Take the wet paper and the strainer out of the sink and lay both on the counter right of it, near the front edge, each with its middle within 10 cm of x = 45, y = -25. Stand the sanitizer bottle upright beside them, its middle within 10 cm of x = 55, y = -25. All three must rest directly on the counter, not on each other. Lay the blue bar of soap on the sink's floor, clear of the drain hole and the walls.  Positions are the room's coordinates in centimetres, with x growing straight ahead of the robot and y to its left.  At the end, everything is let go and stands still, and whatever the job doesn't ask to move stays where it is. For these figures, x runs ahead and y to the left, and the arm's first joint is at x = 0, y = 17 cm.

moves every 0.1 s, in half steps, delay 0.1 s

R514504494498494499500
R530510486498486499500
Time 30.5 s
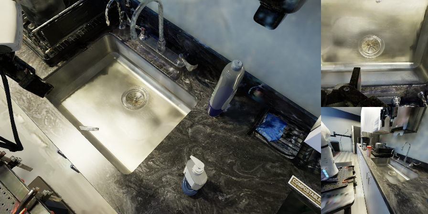C562 R434604323504596527421486560088e333543237

R561518472495474497500
R586524463493464496500
R612530456491454495494
R627534452487446494494
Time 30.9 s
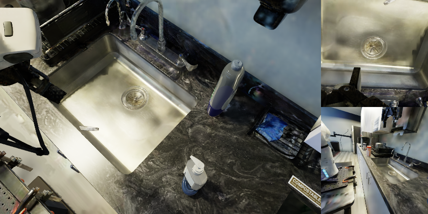C562 R443607318502597526413489548087e338542241

R636536452487442495492
R640536454487440495500
R642536458487440495494
R644534458487438495500
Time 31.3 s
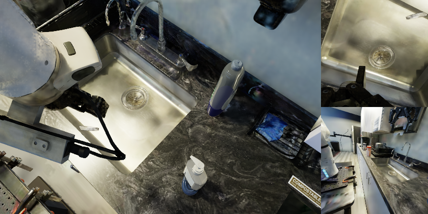C562 R462614308500598520403495523079e350542251

R645534457487438495494
R647534453487438495500
R650536450485438495495
R651536449485438495500
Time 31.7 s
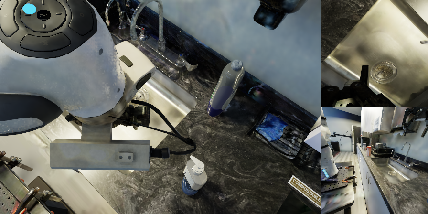C562 R481620300498599514400499492073e366546265

R651536449485438495495
R651536449487438495500
R648536451487438495495
R647538453488440496500
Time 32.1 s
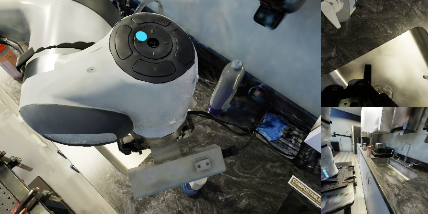C562 R501626291498600506407501463067e383557274

R632534461491446495500
R619530468493452496500
R590520481495462497500
R570510490496472498500
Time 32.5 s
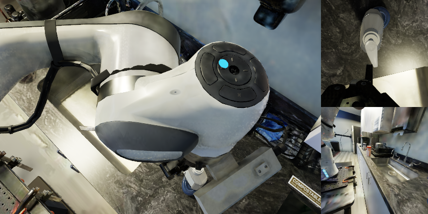C562 R518632284499600500418500442065e398571275

R545502500500482500500
R526496506503488499500
R514492507503492499500
R507492508504494500500
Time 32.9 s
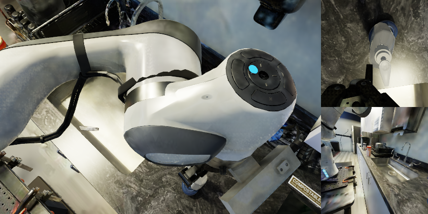C562 R523633283500600498422499437065e404578274

R503492508
R501494507
R502496505
R501498507
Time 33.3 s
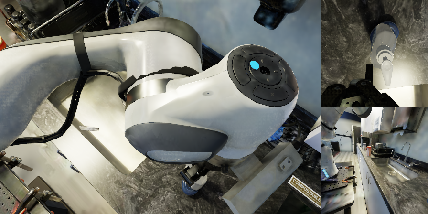C562 R523632283501600498423499437065e405579274

R501498507
R501498507
R501498507
R501498507
R501498507
R499498506
R500498504
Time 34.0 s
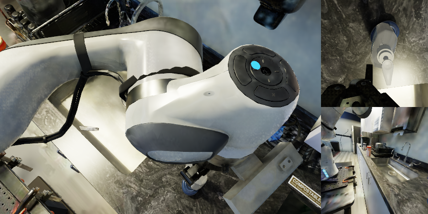C562 R523632283500600499423499436065e405579273

hold
hold
hold
hold
hold
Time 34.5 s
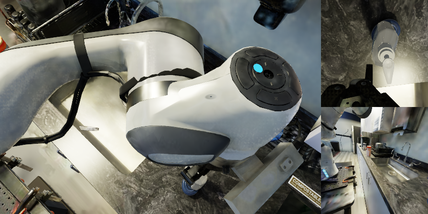C562 R523632284500600500423500436065e406580273

hold
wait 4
R501516507500502500500
R500530513
R502560519498506499500
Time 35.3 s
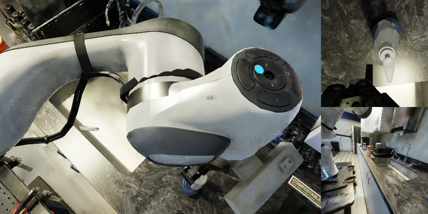C562 R523633284499600500424500435065e406580273

R502584523498506499500
R502594519499508497500
R497594514499506497500
R495578506499506497500
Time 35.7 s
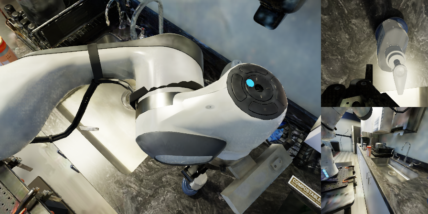C562 R524645287499600500423499436065e406581275

R492562503
R493544501
R492532503
R494524504
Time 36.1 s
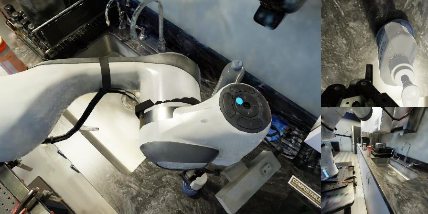C562 R524654287499600500423499437065e406582276

R494520504
R494516504
R494514504
R496510504
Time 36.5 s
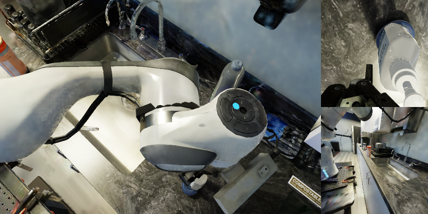C562 R524656287499600500422499437065e406582277

R496506504
R496502504
R496502504
R496502504
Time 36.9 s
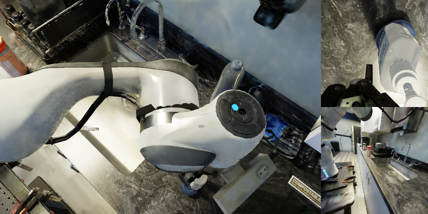C562 R524657287499600500422499437065e406582277

R492502503
R491500500
R492500498
R490498497
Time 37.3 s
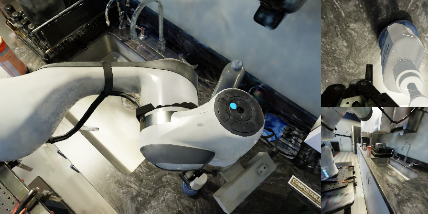C562 R525657287500600500423500437065e405581277

R490498497
R490498497
R490498497
R490498497
R490498497
R490498497
R493500496
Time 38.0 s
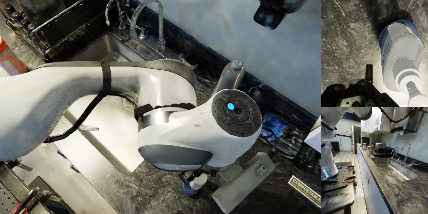C562 R524657288500600501422501437065e405580277

R496500496
R497502496
R500500496
R500500496
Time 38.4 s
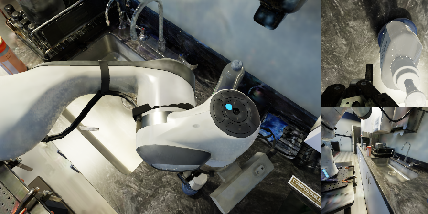C562 R523657288500600501422501437065e404580277

R500500496
R500500496
R500500496497500501460
R500500496497500501460
R500500496497500501460
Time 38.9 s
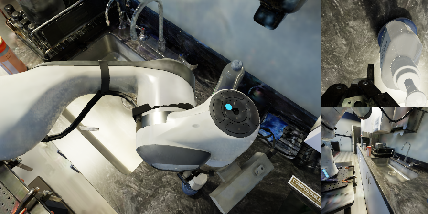C562 R523657288500600501422501437052e404580278

R500498496497500501460
R500498496497500501460
R500498496497500501468
R500500496497500501473
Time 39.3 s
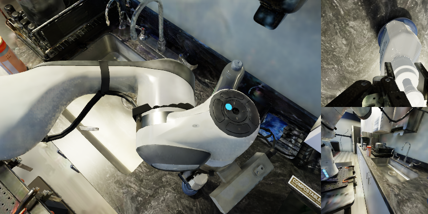C562 R523657288500600501422501437027e404580278

R500500496497500501473
R500500496497500501473
R500500496
R500500496
R500500496
R500500496
R498482499
R496464503
R489456526
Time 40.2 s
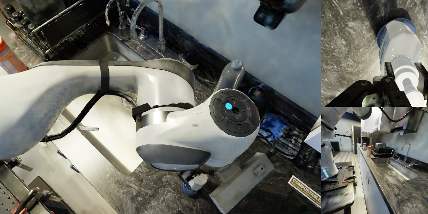C562 R523656287500600500422500438027e404579278

R482450549
R467464584
R454478609
R450506609
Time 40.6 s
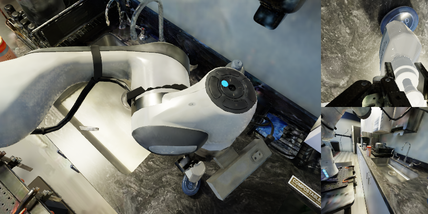C562 R520652297500600500422500438027e402578281

R448528599
R462542566
R477548537
R488542514
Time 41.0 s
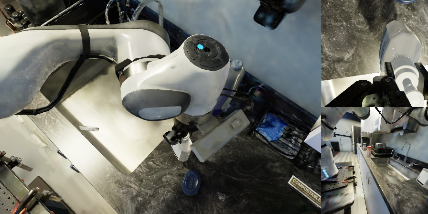C562 R514658311498600498422497437027e398577286

R496532504
R500522504504502496490
R501516507504500496490
R502510510504500496490
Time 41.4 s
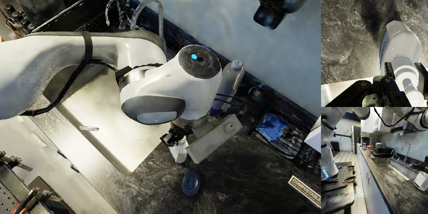C562 R513663310498600498422497438027e398577287

R502506510504500496490
R502500510
R502500510
R501500512
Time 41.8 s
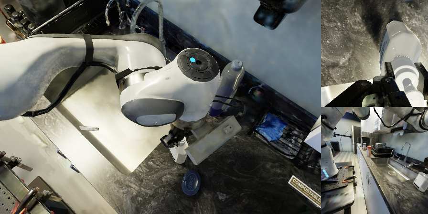C562 R513664310499600498422498438027e398577287

R499498511
R499498511
R499498511
R499498511
R499498511
R498498508
R498498504
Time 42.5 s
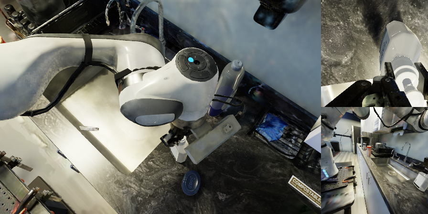C562 R513664311500600499422499438027e397576287

hold
hold
R502498496
R504498497
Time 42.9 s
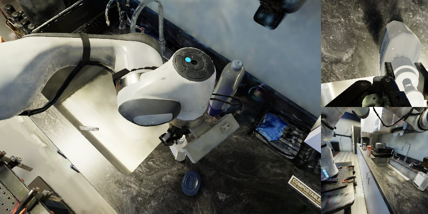C562 R513664311500600500422500438027e397575287

R504498497
hold
hold
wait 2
R502498501500498500540
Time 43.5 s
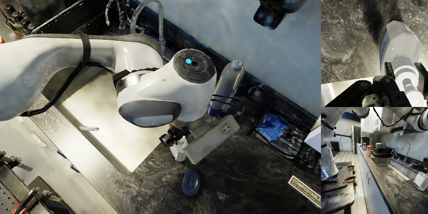C562 R513664311500600500421500438027e397575286

R502498501500498500540
R502498501500498500540
R502500501500498500540
R502504501499500502535
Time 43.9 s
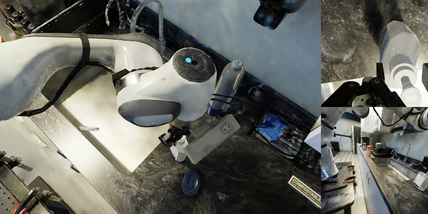C562 R513663311501600500422501438054e397575286

R502506501499500502525
R503506499499500502516
R503506499499500502506
R502506501
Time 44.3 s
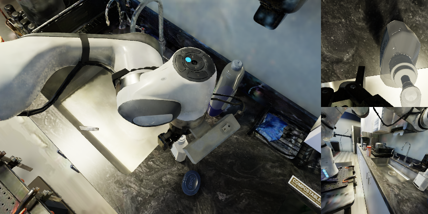C562 R513663311501600500422501438079e397575286

R502506501
R502506501
R502506501
R502506501
R502506501
R502506501
R502490496
R504472493
R509468478499516502500
R513470466500534500500
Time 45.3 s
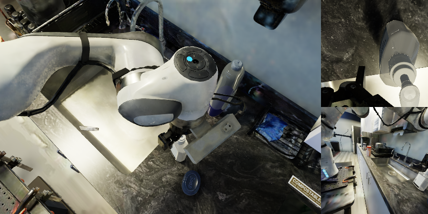C562 R513661311500600500421500439079e397575285

R518488446500550500505
R520502434499560502505
R522516426499564502506
R525528423502566501500
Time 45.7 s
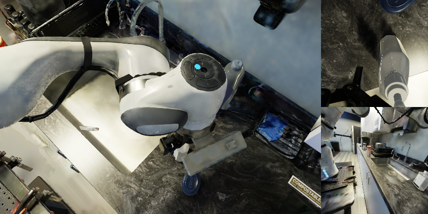C562 R516660301500600499407500462084e399575283

R528538427502568501500
R530544428503570499500
R531544439501572498500
R531544451502572496500
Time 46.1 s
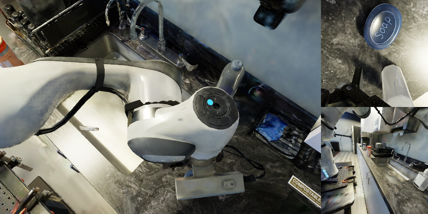C562 R518666289498600499400498496085e401578281

R529540470500566496500
R526536484501558494500
R522524496501540494500
R520512501501522494500
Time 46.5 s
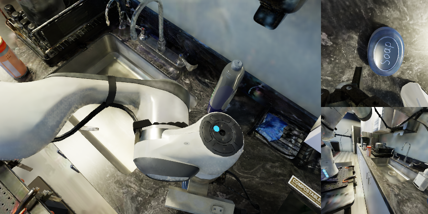C562 R520672284497600500403498526085e404580280

R516502504501512494500
R516498504501506494500
R514496503500504496500
R514498503
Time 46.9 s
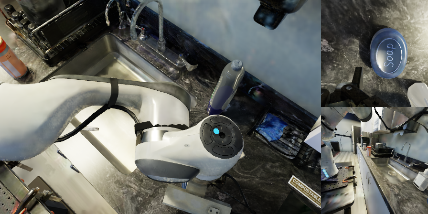C562 R520672284498600500404498530085e404581280

R513498502
R512500504
R510500503
R511500501
R511500501
R511500501
R510500503
R510500503
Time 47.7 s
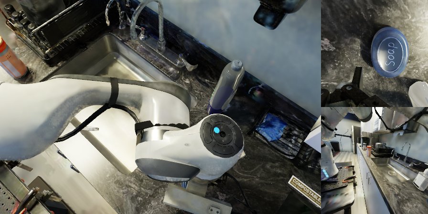C562 R521672284498600500405498530085e404581281

R508500502
R507500504
R505500503
R505500503
R505500503
R505500503
R504500504
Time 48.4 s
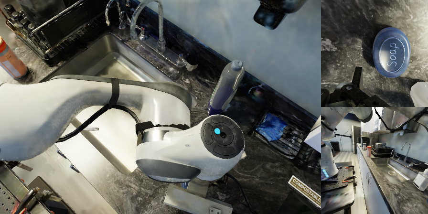C562 R521672284498600500405499530085e404582281

R504500504
R503500504
R504500502
hold
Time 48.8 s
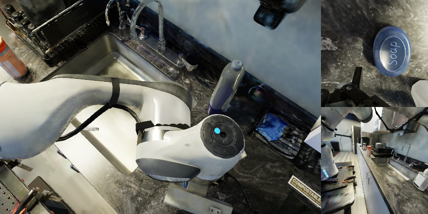C562 R522672284499600500405499531085e404582281

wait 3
R502518501
R502538501501496498500
R502564501501494498500
R500584500501490498500
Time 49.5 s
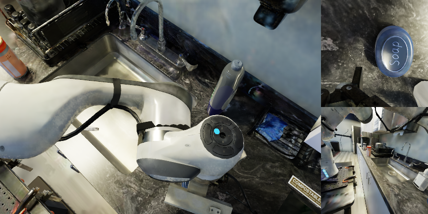C562 R523675284500600499405500531085e405584282

R497584501500490500500
R495576502502490501500
R494558504503490499500
R496542504504492500500
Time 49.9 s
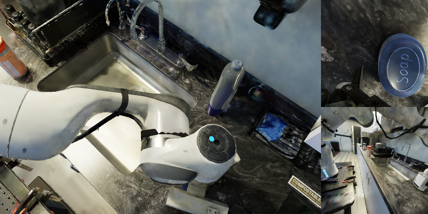C562 R523687284500600497404500528085e407588283

R494528504504494500500
R494520504506494501500
R496516503507494499500
R496514503507494499500
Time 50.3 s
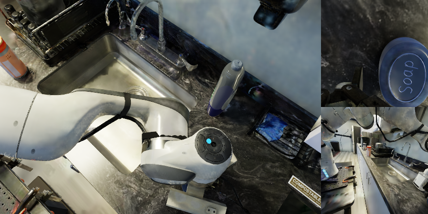C562 R523691284500600497404501526085e408590284

R495510502506496501500
R494508504506496501500
R494506504506496501500
R494504504506496501500
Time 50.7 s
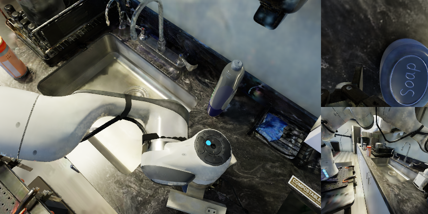C562 R523692284500600497403501526085e408591283

R494504504506496501500
R495504502506496501500
R494504504506496501500
R494504504506496501500
R494504504506496501500
R494504504506496501500
R494504504506496501500
R495502502
R496498500
R495494502
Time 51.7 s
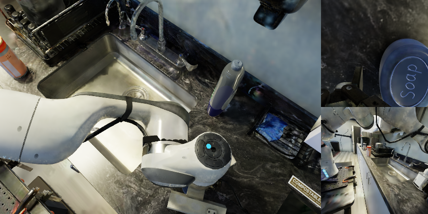C562 R523693284500600499403500525085e408591283

R495492502
R494492504
R494492504
R494492504
R495492502
R495492502500500500460
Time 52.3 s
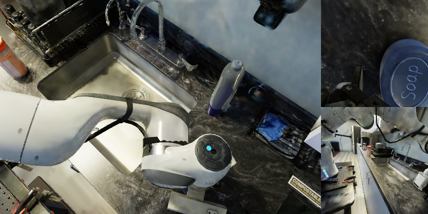C562 R523693284500600500403500524085e408591282

R493492501500500500460
R494494499500500500460
R494496499500500500460
R494496499500500500460
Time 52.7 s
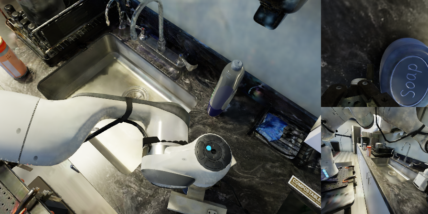C562 R523692284500600500403500524055e408590282

R494496499500500500460
R494496499500500500460
R493496501500500500460
R494496499
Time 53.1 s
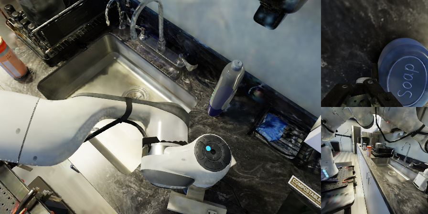C562 R523692284500600500403500524055e408589282

R494496499
R496496500
R495496502
R493478501
R491460500
R473440491
R454424481
R412432460496502503490
R380444444496504504490
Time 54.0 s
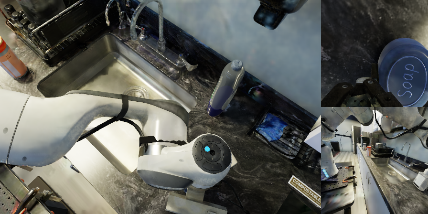C562 R521685283501600502403501525055e404583281

R350460433494504504490
R331470431495504502490
R323476456496504503490
R319478481497504501490
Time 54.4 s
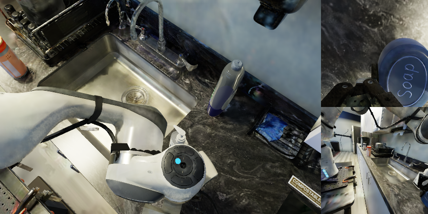C562 R503682274500600500404500527055e393568280

R332478527497504501490
R345480563498506499490
R370482598498508499490
R395484615499510497490
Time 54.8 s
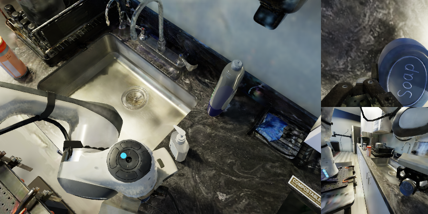C562 R481681282499600501404499527055e380556278

R418486622497510496490
R436488622497510496490
R449496624496510498490
R457504626496510498490
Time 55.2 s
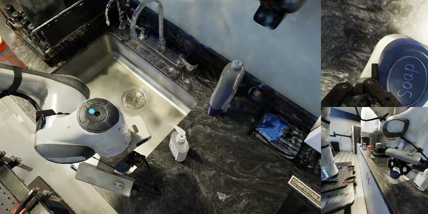C562 R468681304498600502404498529055e372552280

R469520623495510497490
R479536622496510496490
R495566612494512495490
R510590608493512496490
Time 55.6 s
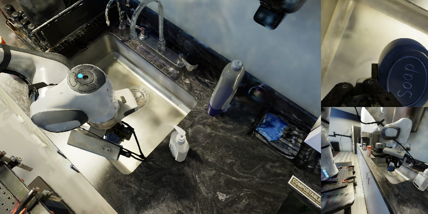C562 R460685324499600502405498531055e370554286

R531614594495512497490
R548632582495512497490
R557642569495512497490
R562646558495512497490
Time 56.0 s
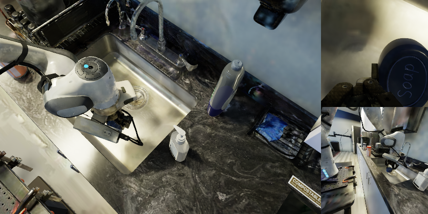C562 R459702338499600502406498533055e375564298

R560634546495512497490
R554618536497510496490
R547594526499508497490
R539574520499508497490
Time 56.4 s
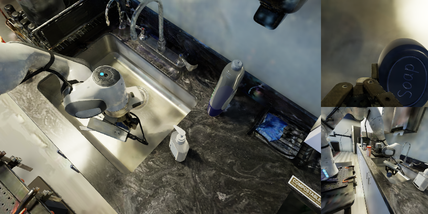C562 R463720343499600500406499535055e382576306

R536554514499506497490
R531540509499506497490
R528530507
R526524506
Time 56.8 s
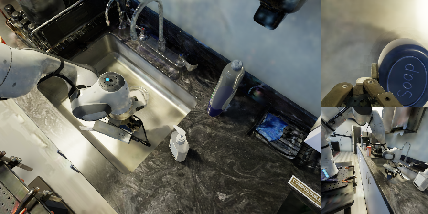C562 R464727344499600500406499535055e385582309

R524520505
R522518505
R521514502
R521512502
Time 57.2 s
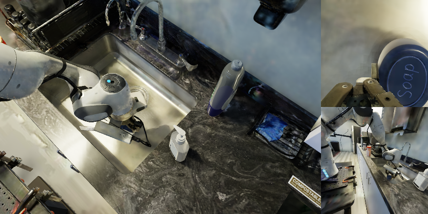C562 R464729345499600500407499536055e386584309

R521508502
R521508504
R521506504
R521508504
R520508501
R520508501
R520508501
R520506501
R520506501
R518506500
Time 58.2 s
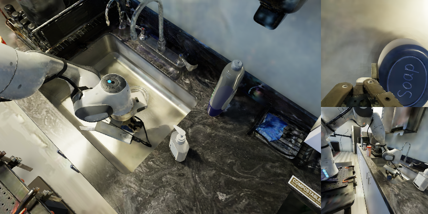C562 R465729345500600500407500536055e386585309

R515506501
R513506502
R511504501
R509504500
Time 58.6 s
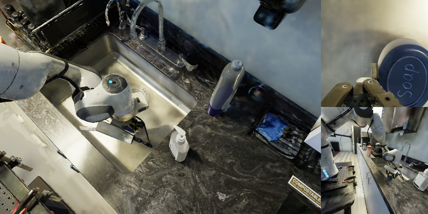C562 R466730345500600500407500537055e387585309

R507502499
R507502499
R507502499
R507502499
R507502499
R507502499
R507502499
R504502500
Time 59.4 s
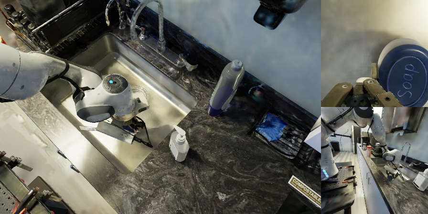C562 R467730345500600500407500538055e387586310

hold
hold
hold
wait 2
R499498497499500502521
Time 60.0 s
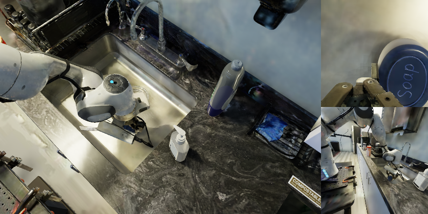C562 R467730345500600500407500538055e387586310

R499498497499500502521
R499498497499500502521
R499500497499500502514
R497500496499500502505
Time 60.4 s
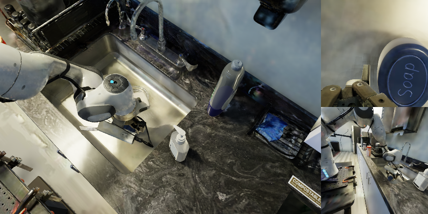C562 R467730345500600500407500538076e387586310

R497500496
R497500496
R497500496
R497500496
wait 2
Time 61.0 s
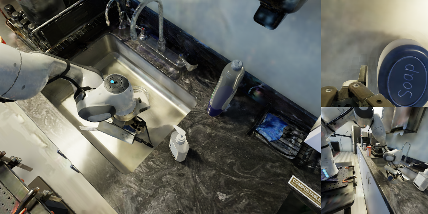C562 R467730345500600500407500538075e387586309

hold
R500482500
R500466500
R493434501
R484408501
R453398499496498503494
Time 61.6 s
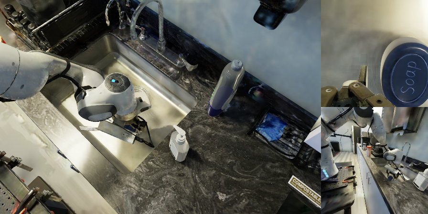C562 R468726345500600500408500538075e386583309

R423400493492498503494
R386422485487498504488
R360440481482498504493
R357458477482498504489
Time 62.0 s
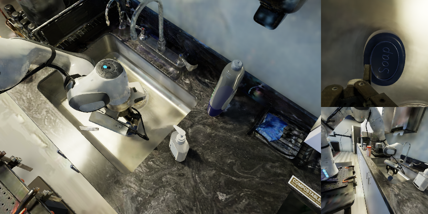C562 R459714347497600496408499538062e379575308

R367466475485498504495
R396470475487498503494
R423472475490498502500
R454476477493498501500
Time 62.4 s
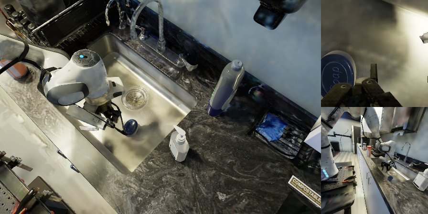C562 R442712346495599490408499538055e370568308

R472480479
R484482483
R489484486
R488484487
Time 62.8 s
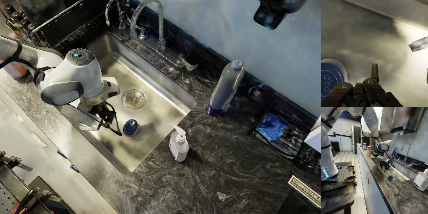C562 R441711345494599489408499538055e369567307

R488484489
R488484489
R489484490
R489484490
R488486492
R490488493
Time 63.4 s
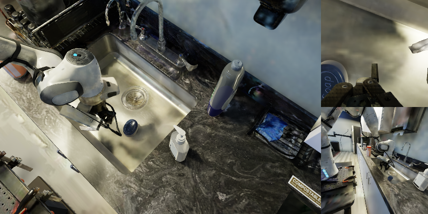C562 R440711344494599488407499538055e369566306

R492490494
R492492494
R494492495
R494492495
R494492495
R493492496
R494492495
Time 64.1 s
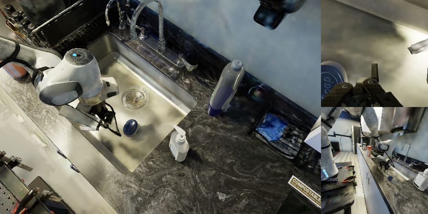C562 R440710344494599488407499538055e368566306

R495492497
R495492497
R497492496
R497494496
R497494496
R495494497
R495494497
R496494498
R496494498
R497494496
R497494496
R496494498
R492500498500514500500
R487506500497530501500
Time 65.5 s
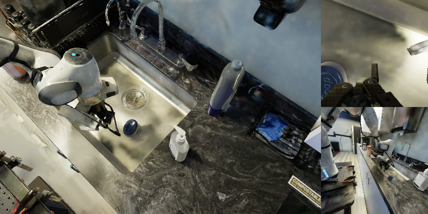C562 R439710344494599488408500539055e368566306

R482510500496540503500
R480516504498546504500
R481520506497548505500
R483524507497550505500
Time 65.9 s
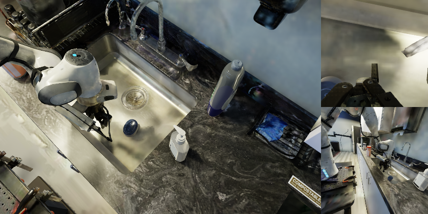C562 R436711343490599488418499558055e368566306

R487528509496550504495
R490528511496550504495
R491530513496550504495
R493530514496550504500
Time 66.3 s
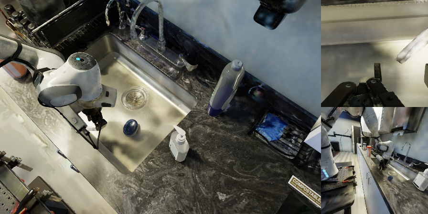C562 R433713343484598489435498576050e368567307

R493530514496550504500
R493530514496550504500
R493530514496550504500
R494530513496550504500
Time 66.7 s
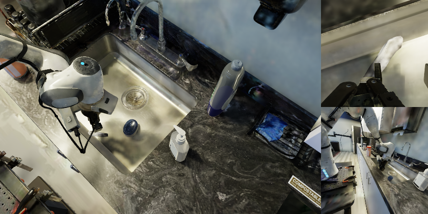C562 R431716344479597492457499590049e369569309

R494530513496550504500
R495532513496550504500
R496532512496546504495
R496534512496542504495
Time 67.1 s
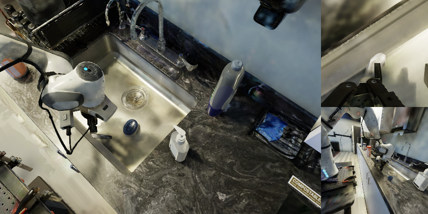C562 R428719344475597495480500598048e370571310

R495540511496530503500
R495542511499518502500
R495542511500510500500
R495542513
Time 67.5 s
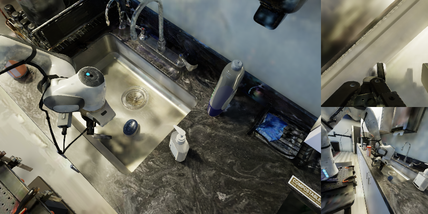C562 R427723344473596496492502600044e370573312

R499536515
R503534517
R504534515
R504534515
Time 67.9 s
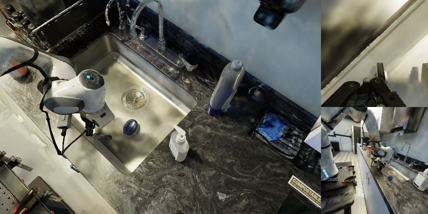C562 R425726344472596496492502600044e370575313

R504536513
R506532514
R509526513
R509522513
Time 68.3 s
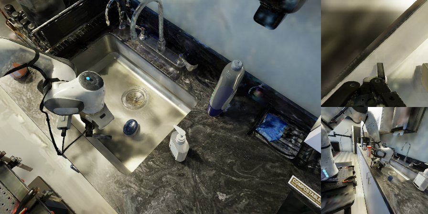C562 R425728344473596495493503600044e370576314

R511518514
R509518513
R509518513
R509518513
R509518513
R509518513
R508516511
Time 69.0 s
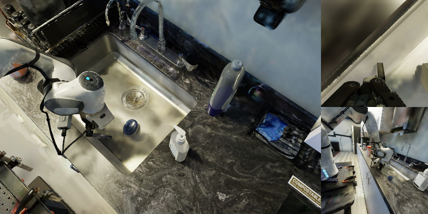C562 R425728345474596496493502600044e371576314

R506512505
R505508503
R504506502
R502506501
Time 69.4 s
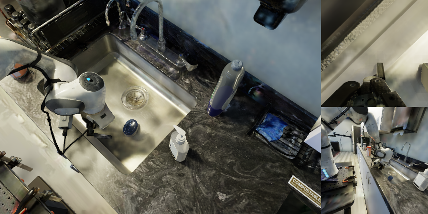C562 R426729345474596497494502600044e371577315

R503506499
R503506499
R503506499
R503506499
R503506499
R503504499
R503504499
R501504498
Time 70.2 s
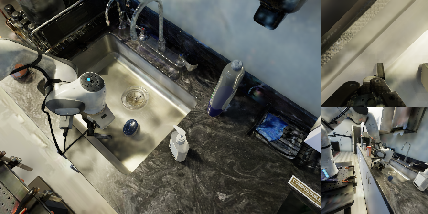C562 R426729345474596497494501600044e371577315

R501504498
R504490500
R508476502
R511448510500492496500
R511424514501486494500
R505394525501476489500
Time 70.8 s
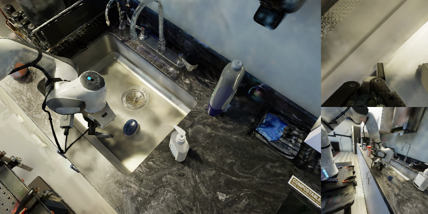C562 R428728348475597498492500600044e371576314

R497372532503468486500
R487372534500468487500
R478382525500470487500
R474406507497476492500
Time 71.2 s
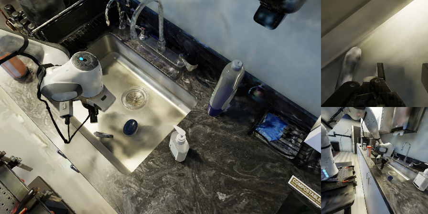C562 R431713356484599498476498597044e366570311

R475428492496484494500
R479450480496490498500
R482464473496494500500
R483472471
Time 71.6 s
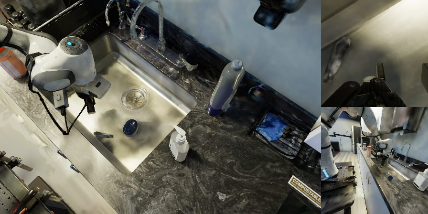C562 R430707359487599498470498595044e363566309

R483476471
R484476474
R483474476
R483474476
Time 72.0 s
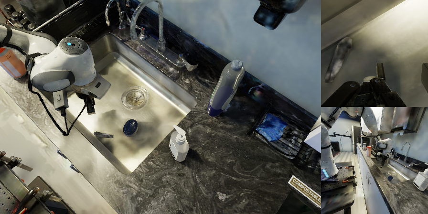C562 R429708358487599497470498595044e363566309

R485474477
R485474477
R485474477
R485474477
R485474477
R483476480
R483480485
R487488491
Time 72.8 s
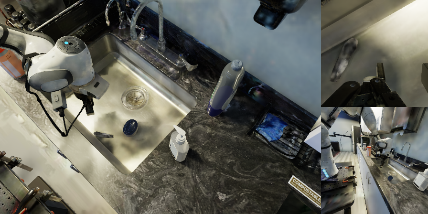C562 R428705356487599496468500595044e362564307

R493494496
hold
hold
hold
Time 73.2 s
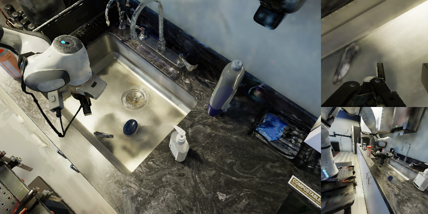C562 R427704355487599496468499595044e361562306

R502504501
R502504501
R504504502
R504504502
R504504502
R504504502
R504504502
R511514492498508499500
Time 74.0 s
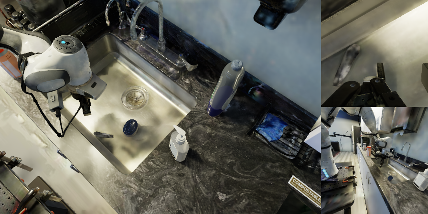C562 R427704355486599496469500595044e361563306

R521526481498512499500
R534544463499520502500
R543562450499524502500
R543562455502524501500
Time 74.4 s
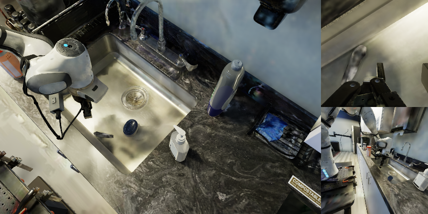C562 R429707351485599495475502597044e363564307

R547568456503526499500
R547570461504526500500
R544572466505526498500
R538562479505520498500
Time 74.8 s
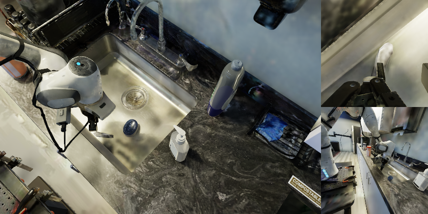C562 R435715341484599495489503599044e367568309

R530560490507514499500
R523558503507508499500
R521556508508506497500
R518554509508504497500
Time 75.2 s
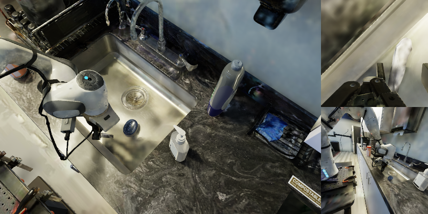C562 R437721338483598496495503600044e371571310

R518548509506502496500
R518540509505502498500
R516536513507500499500
R513536513508500497500
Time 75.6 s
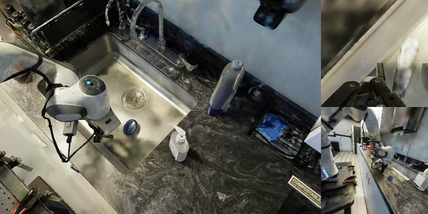C562 R437725337483598496497504600044e372574312

R512538513508500497500
R512538513508500497500
R512534513507500499500
R513528513507500499500
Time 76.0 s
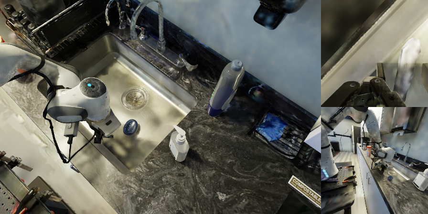C562 R437727337483598496497503600044e373576312

R513522513508500497500
R513520513508500497500
R512518513508500497500
R512518513507500499500
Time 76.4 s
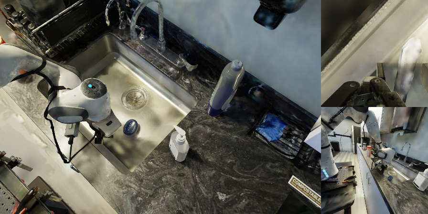C562 R437728337483599496497503600044e374576313

R512518513507500499500
R512518513507500499500
R510518512507500499500
R511518510507500499500
R510516507
R510514507
R509512509
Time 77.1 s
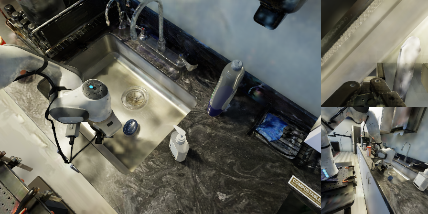C562 R438729337483598497497502600044e374577313

R509512509
R507512508
R507512508
R506512505
R506510505
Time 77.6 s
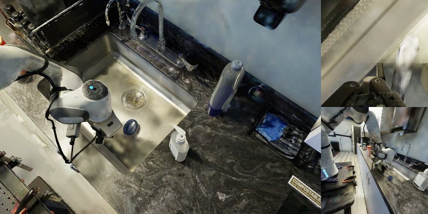C562 R438729338483599498497501600044e375577313

R506508505
R504508504
R504508504
R504508504
R504506504
R504506504
R504506504
R504506504
R504506504
R504506502
R504506502
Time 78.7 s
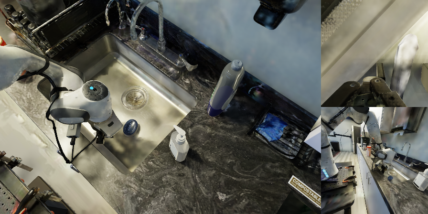C562 R438730339484599499497500600044e375577313

R502504501
hold
hold
hold
R500500500500500500460
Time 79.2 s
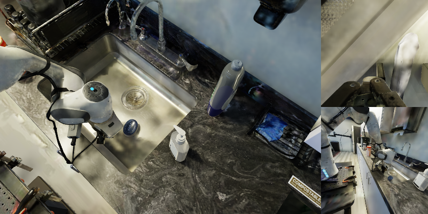C562 R439730339484599499497500600044e376578313

R500500500500500500460
R500500500500500500460
R500500500500500500469
R500500500500500500479
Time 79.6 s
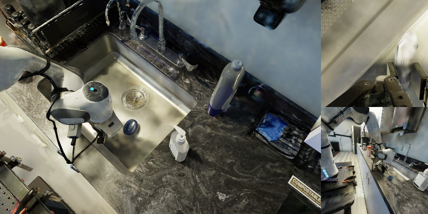C562 R439730339484599499497500600019e376578313

R499500497500500500481
R499500497500500500481
R499500497500500500481
R499500497
R498500499
R498500499
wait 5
R503482499
R505464498
R513428497
R518394496
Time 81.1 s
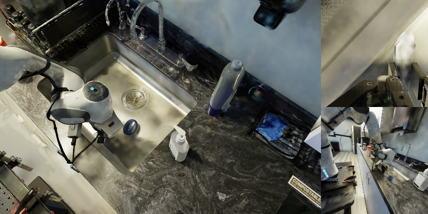C562 R440729339484599500497499600019e375576311

R527358487
R528336480
R534330468496492504490
R539334459496482504490
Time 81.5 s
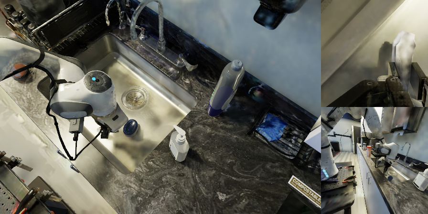C562 R448710338486599501495498600019e373569306

R550348445496474504490
R562362435496468504490
R573386413496466504490
R581406397496464504490
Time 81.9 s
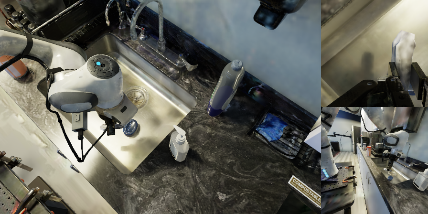C562 R458691331486599499481498598019e373561297

R585430380494466504490
R584448372494468504490
R583464367494470504490
R581474366494472504490
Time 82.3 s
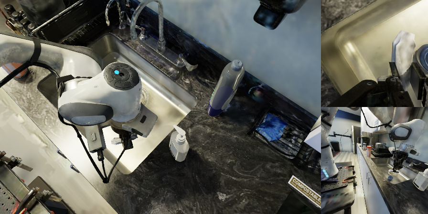C562 R471683313487599497465498594019e377560291

R582484364492470503490
R583492363492470503490
R585496363491468504490
R584498365491468504490
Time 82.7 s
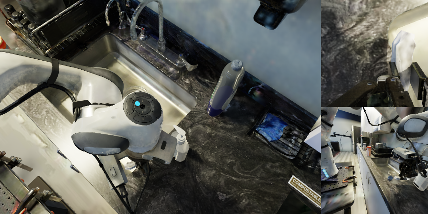C562 R484682293488599496452498588019e384563286

R585498368491470504490
R584500372491470504490
R573508391491472504490
R563518406491474504490
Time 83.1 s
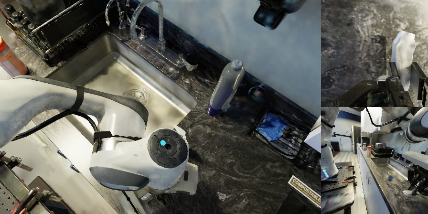C562 R496682273489599494440499580019e392568282

R546528436493480505490
R533534456493486505490
R521532477493492505490
R514528489494496504490
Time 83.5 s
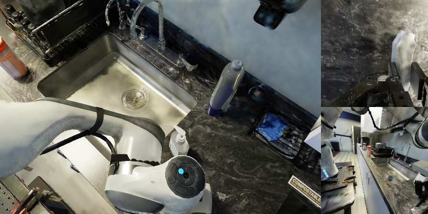C562 R501688265489599492434499575019e398573280

R511520496495498502490
R510514498
R510508498
R508504497
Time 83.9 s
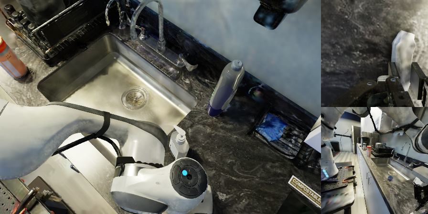C562 R501692264488599490434499575019e400576280

R508500497
R508496497
R508494497
R508494497
R508496497
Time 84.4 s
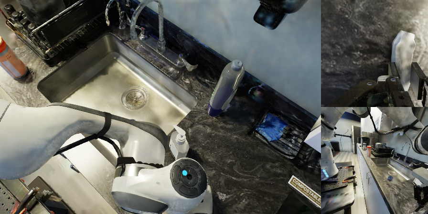C562 R502692264488599490433499575019e401576280

R505498498
hold
hold
hold
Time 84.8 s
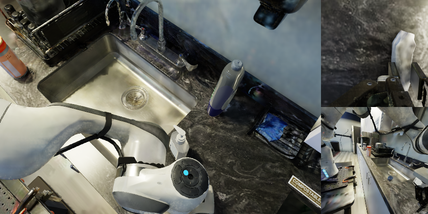C562 R503692264489599490433500575019e401576280

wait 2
R496498498
R496498498499500502521
R496498498499500502521
R496498498499500502521
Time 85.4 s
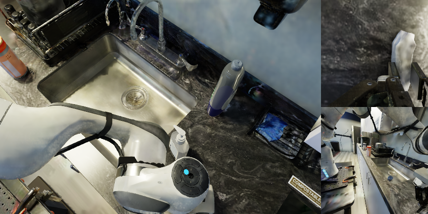C562 R503692264489599490433500574026e401577280

R496498498499500502513
R496498500
R496498500
R496498500
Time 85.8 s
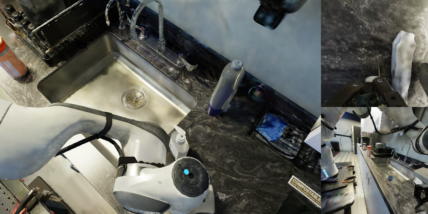C562 R503692264489599489433500574040e401577280

R496498500
R496498500
R497498501
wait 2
R497480501
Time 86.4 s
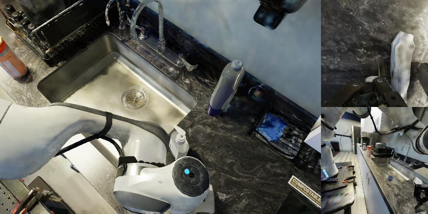C562 R502692264488599489433500574040e401576280

R496462503
R485442521
R470426541504500497500
R445434578507498495500
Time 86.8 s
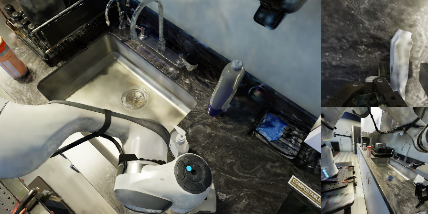C562 R503687265488599489433500574040e399574280

R419448607508498493500
R396466627508496493495
R388478634509496491495
R389490636510496489494
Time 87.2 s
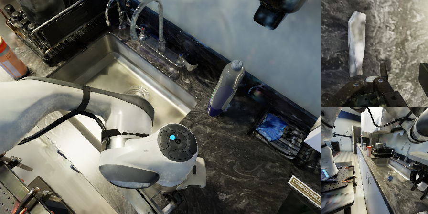C562 R494681283491599492431500573035e391567283

R391498636513496488500
R403508635513496487500
R412516635513496487500
R423526636513496488500
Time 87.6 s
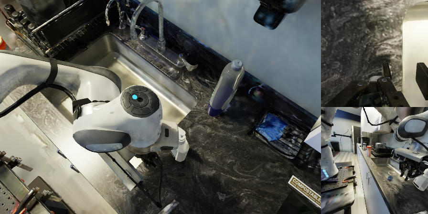C562 R482682306496600496429500570033e382561286

R432534636513496488500
R444544638513498488494
R453550638513498488494
R465560637512500490494
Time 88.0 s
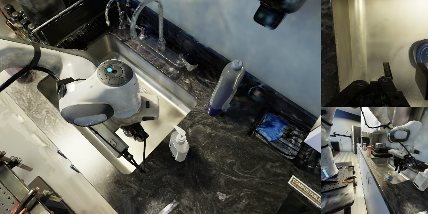C562 R474687328500600501426499568026e378561291

R474570637512500490500
R484576638510500489500
R491578641510500489500
R497578644510500489500
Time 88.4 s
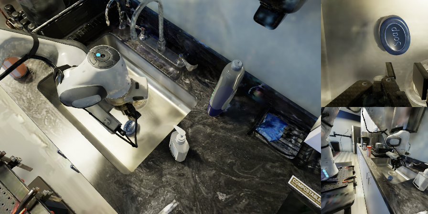C562 R468696349503600506425499566026e378566298

R499578645511500488500
R500582641511500488494
R503588636511498488494
R509594610507500490495
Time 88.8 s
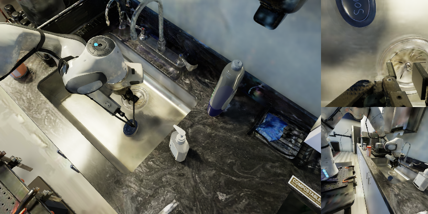C562 R466706370507599511423499564019e380576308

R515598586506500492500
R520584553504502493500
R522568531503504495500
R519542516503504495500
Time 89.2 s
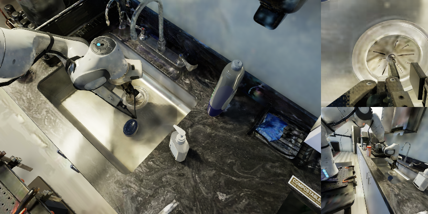C562 R466719380509599511423500563019e383587314

R515520510504504496500
R513508506504502496500
R510502503
R509502500
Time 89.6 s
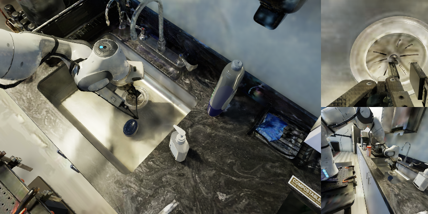C562 R467721382510599512423500564019e383591315

R507504499
R505506498
R504506497
R504506497
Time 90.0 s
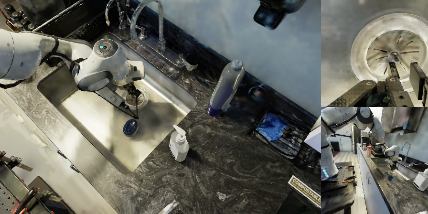C562 R467721382510599512423500564019e384591315

R504504497
R502504496
R502502496
R502502496
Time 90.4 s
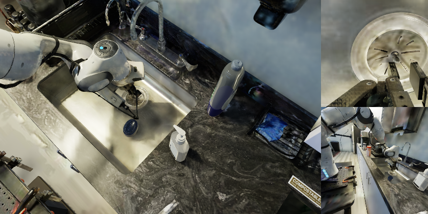C562 R468721382510599513424500565019e384591315

R502502496
R502502496
R500502496
R500502496
R498502495
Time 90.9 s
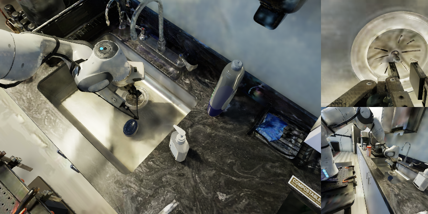C562 R468721382511599513424499565019e384591315

R498500495
R498500495
R498498495
R501512498
R503528504
R505538507
R508542511
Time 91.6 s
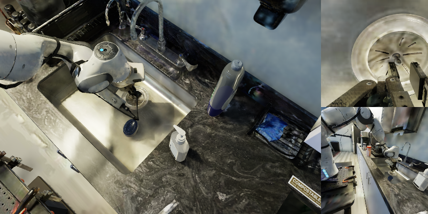C562 R468724381511599513424500564019e384593316

R508538515
R510532516
R508526515
R508516515
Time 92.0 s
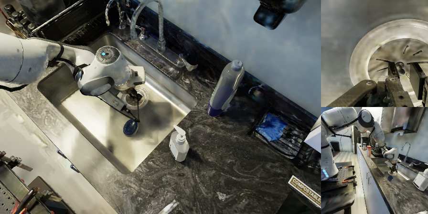C562 R468729382511599512423501564019e385597317

R506514514
R507514513
R507518513
R506516510
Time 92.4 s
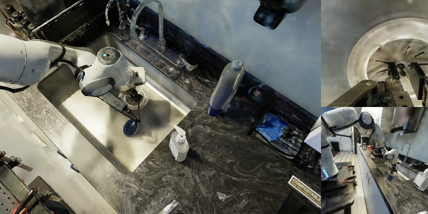C562 R469731383511599512423501564019e385599318

R504512509
R504506511
R503506508
R501506507
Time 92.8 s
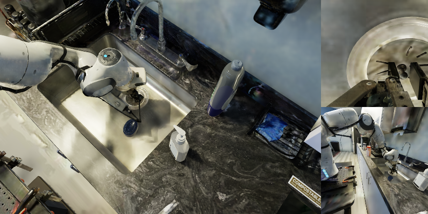C562 R469732383512599512423501564019e385600318

R501506507
R502506505
R502504505
R502504505
R500504504
R500504504
R500504504
R500504504
R500504504
R500504504501502503481
R500504504501502503481
R500504504499502502483
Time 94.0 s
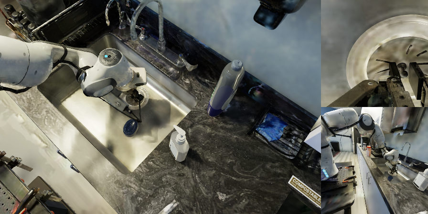C562 R469732384511599513423500564009e386601318

R501502503500502500491
R501502503500502500491
R501502503500502500491
hold
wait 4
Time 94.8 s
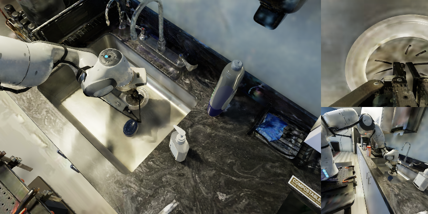C562 R469732384511599513424500565009e386601318

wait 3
R498484499
R497466496
R496430482
R496396469
R498362438
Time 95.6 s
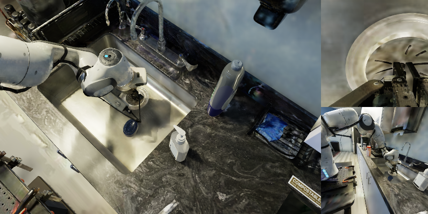C562 R470731383511598513424500565009e386597317

R501334413
R495332381496496503492
R485342360495494506492
R479354351494494508492
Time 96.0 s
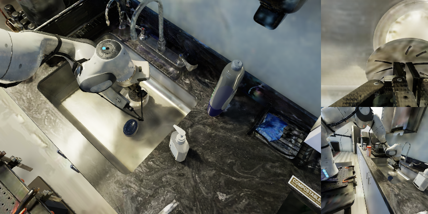C562 R476710375514598515425501567009e384584311

R475362349494494508492
R473372345495494506492
R471378344495492506492
R472394338495492506492
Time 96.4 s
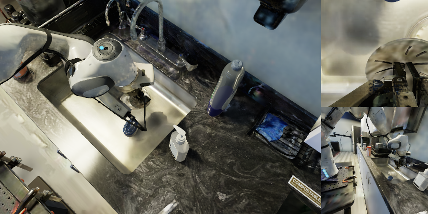C562 R480692357514598514426501567009e381570300

R472404334496492507492
R475422328496494507492
R475436324499494506492
R475454324499494506492
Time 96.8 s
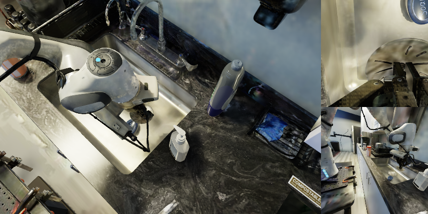C562 R484681334514598513426502567009e379560289

R475468324499492506492
R475480328499492506492
R476486331499492506492
R476490338502492505492
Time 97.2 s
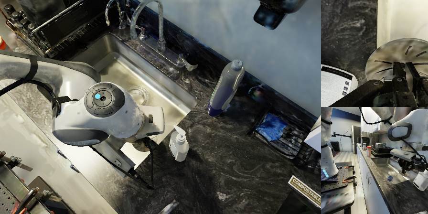C562 R487678309514598511425503567009e379555279

R476492343502494505492
R476500365504494504492
R474508386506494505492
R470520422506494505492
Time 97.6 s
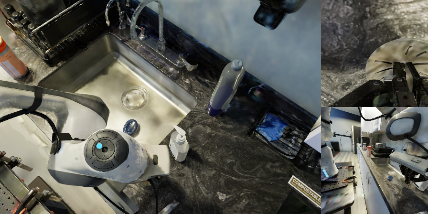C562 R489680286513599510425503566009e380555274

R470528449504494504492
R470532476504494504492
R473532491504494502492
R477528497504496502492
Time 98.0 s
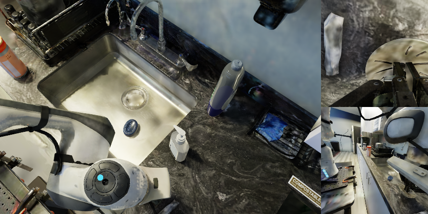C562 R488684279511599511425501566009e382555272

R480522499
R482514500
R483510498
R485504499
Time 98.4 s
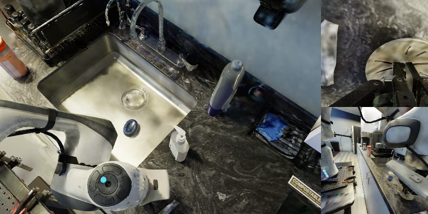C562 R488688279510599511425500566009e384557273

R485500499
R485496499
R485494499
R486494497
R486494497
R485494499
R485494499
R485494499
R485494499
R485494499
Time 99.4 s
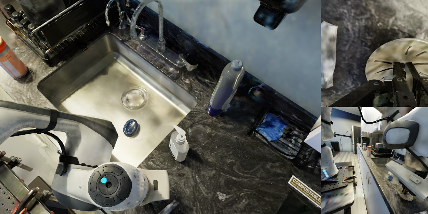C562 R488688279511599512425500566009e384557273

R485494499
R485494499
R485494499
R488494501
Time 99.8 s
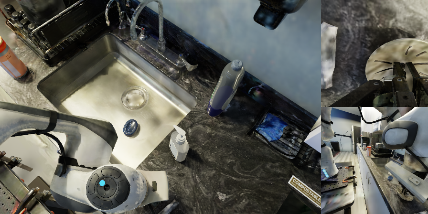C562 R487689279511599512424500565009e384557272

R493494501
R496494503
R499496502
R499496502500500500515
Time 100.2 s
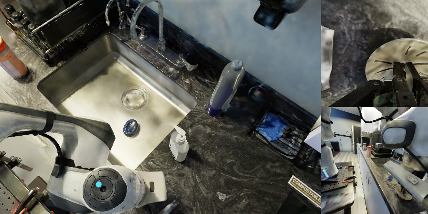C562 R486688279511599513424500565009e383556272

R499496502500500500515
R500496500500500500514
R500498500500500500506
hold
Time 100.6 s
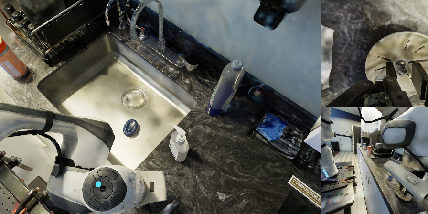C562 R486688279511599513424500565023e383556272

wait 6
R500480500
R500462500
R496440498500500500519
R491426495499500502519
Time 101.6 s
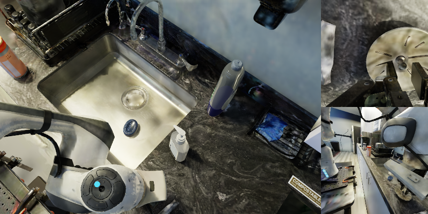C562 R487685280513598514423501564025e381554271

R485414490498500504535
R481408488497502505526
R479406487497502505534
R477406488497502505525
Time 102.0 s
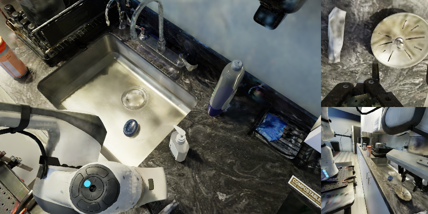C562 R487672279513598515423501564063e375550267

R479422489497502505525
R480438490495504506516
R484466492495504506507
R487486494495504506500
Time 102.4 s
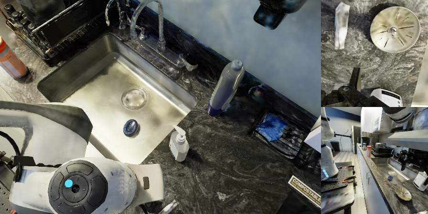C562 R485660278513598516423500564088e369547263

R489500495495502506500
R490506493495502506500
R492506494493502505500
R492504494493502505500
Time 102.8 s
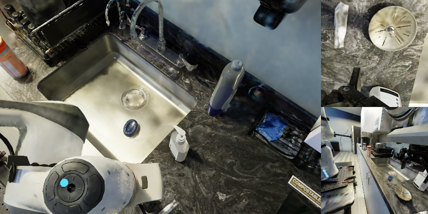C562 R485660278513598516423500564088e368546262

R494502495493502505500
R495502493495504506500
R495502493496504504500
R495502493496504504500
R495502493496504504500
R494502495496502504500
R494502495496502504500
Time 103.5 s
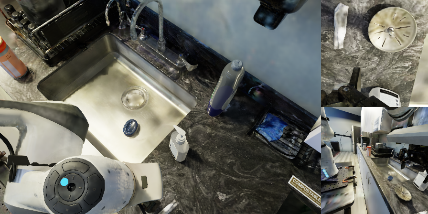C562 R485660278513598515423500564088e368546262

R496502496496502504500
R496502496496502504500
R496502496496502504500
R496502494496502504500
R496502494496502504500
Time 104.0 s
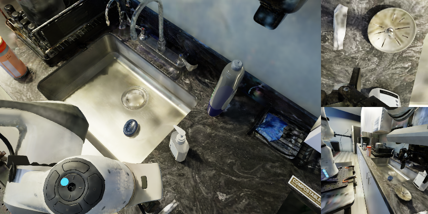C562 R484660278512598515423500564088e368546262

hold
hold
hold
hold
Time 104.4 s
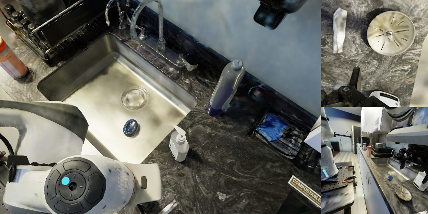C562 R484660277511598514424500564088e368546262

R504498500
R504498500
R506498501
R504500500
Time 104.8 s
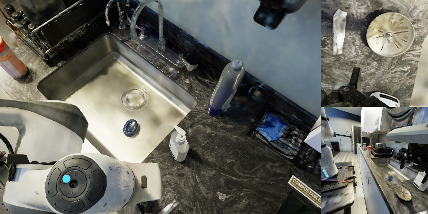C562 R484660277511598514424500565088e368546263

R504500500
R504500500
R504500500
R504500500
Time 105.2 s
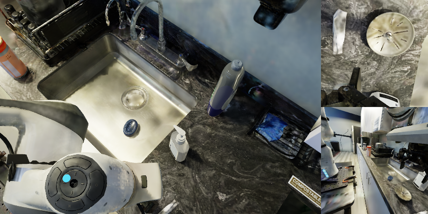C562 R484660277511598514424499565088e368546263

R504502500
R504502500
R503502499
R503504499
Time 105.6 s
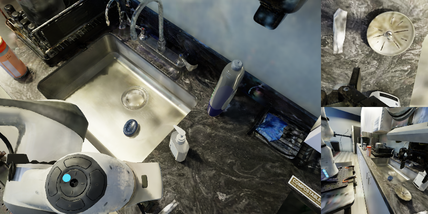C562 R484660277511598514424500565088e368546263

R503504499
R503504499
R503504499
R503504499
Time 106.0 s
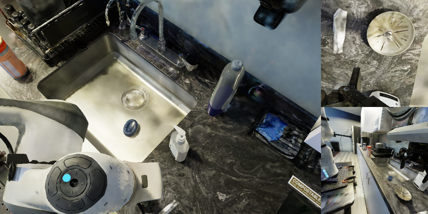C562 R484660277511598514424500565088e368546263

done
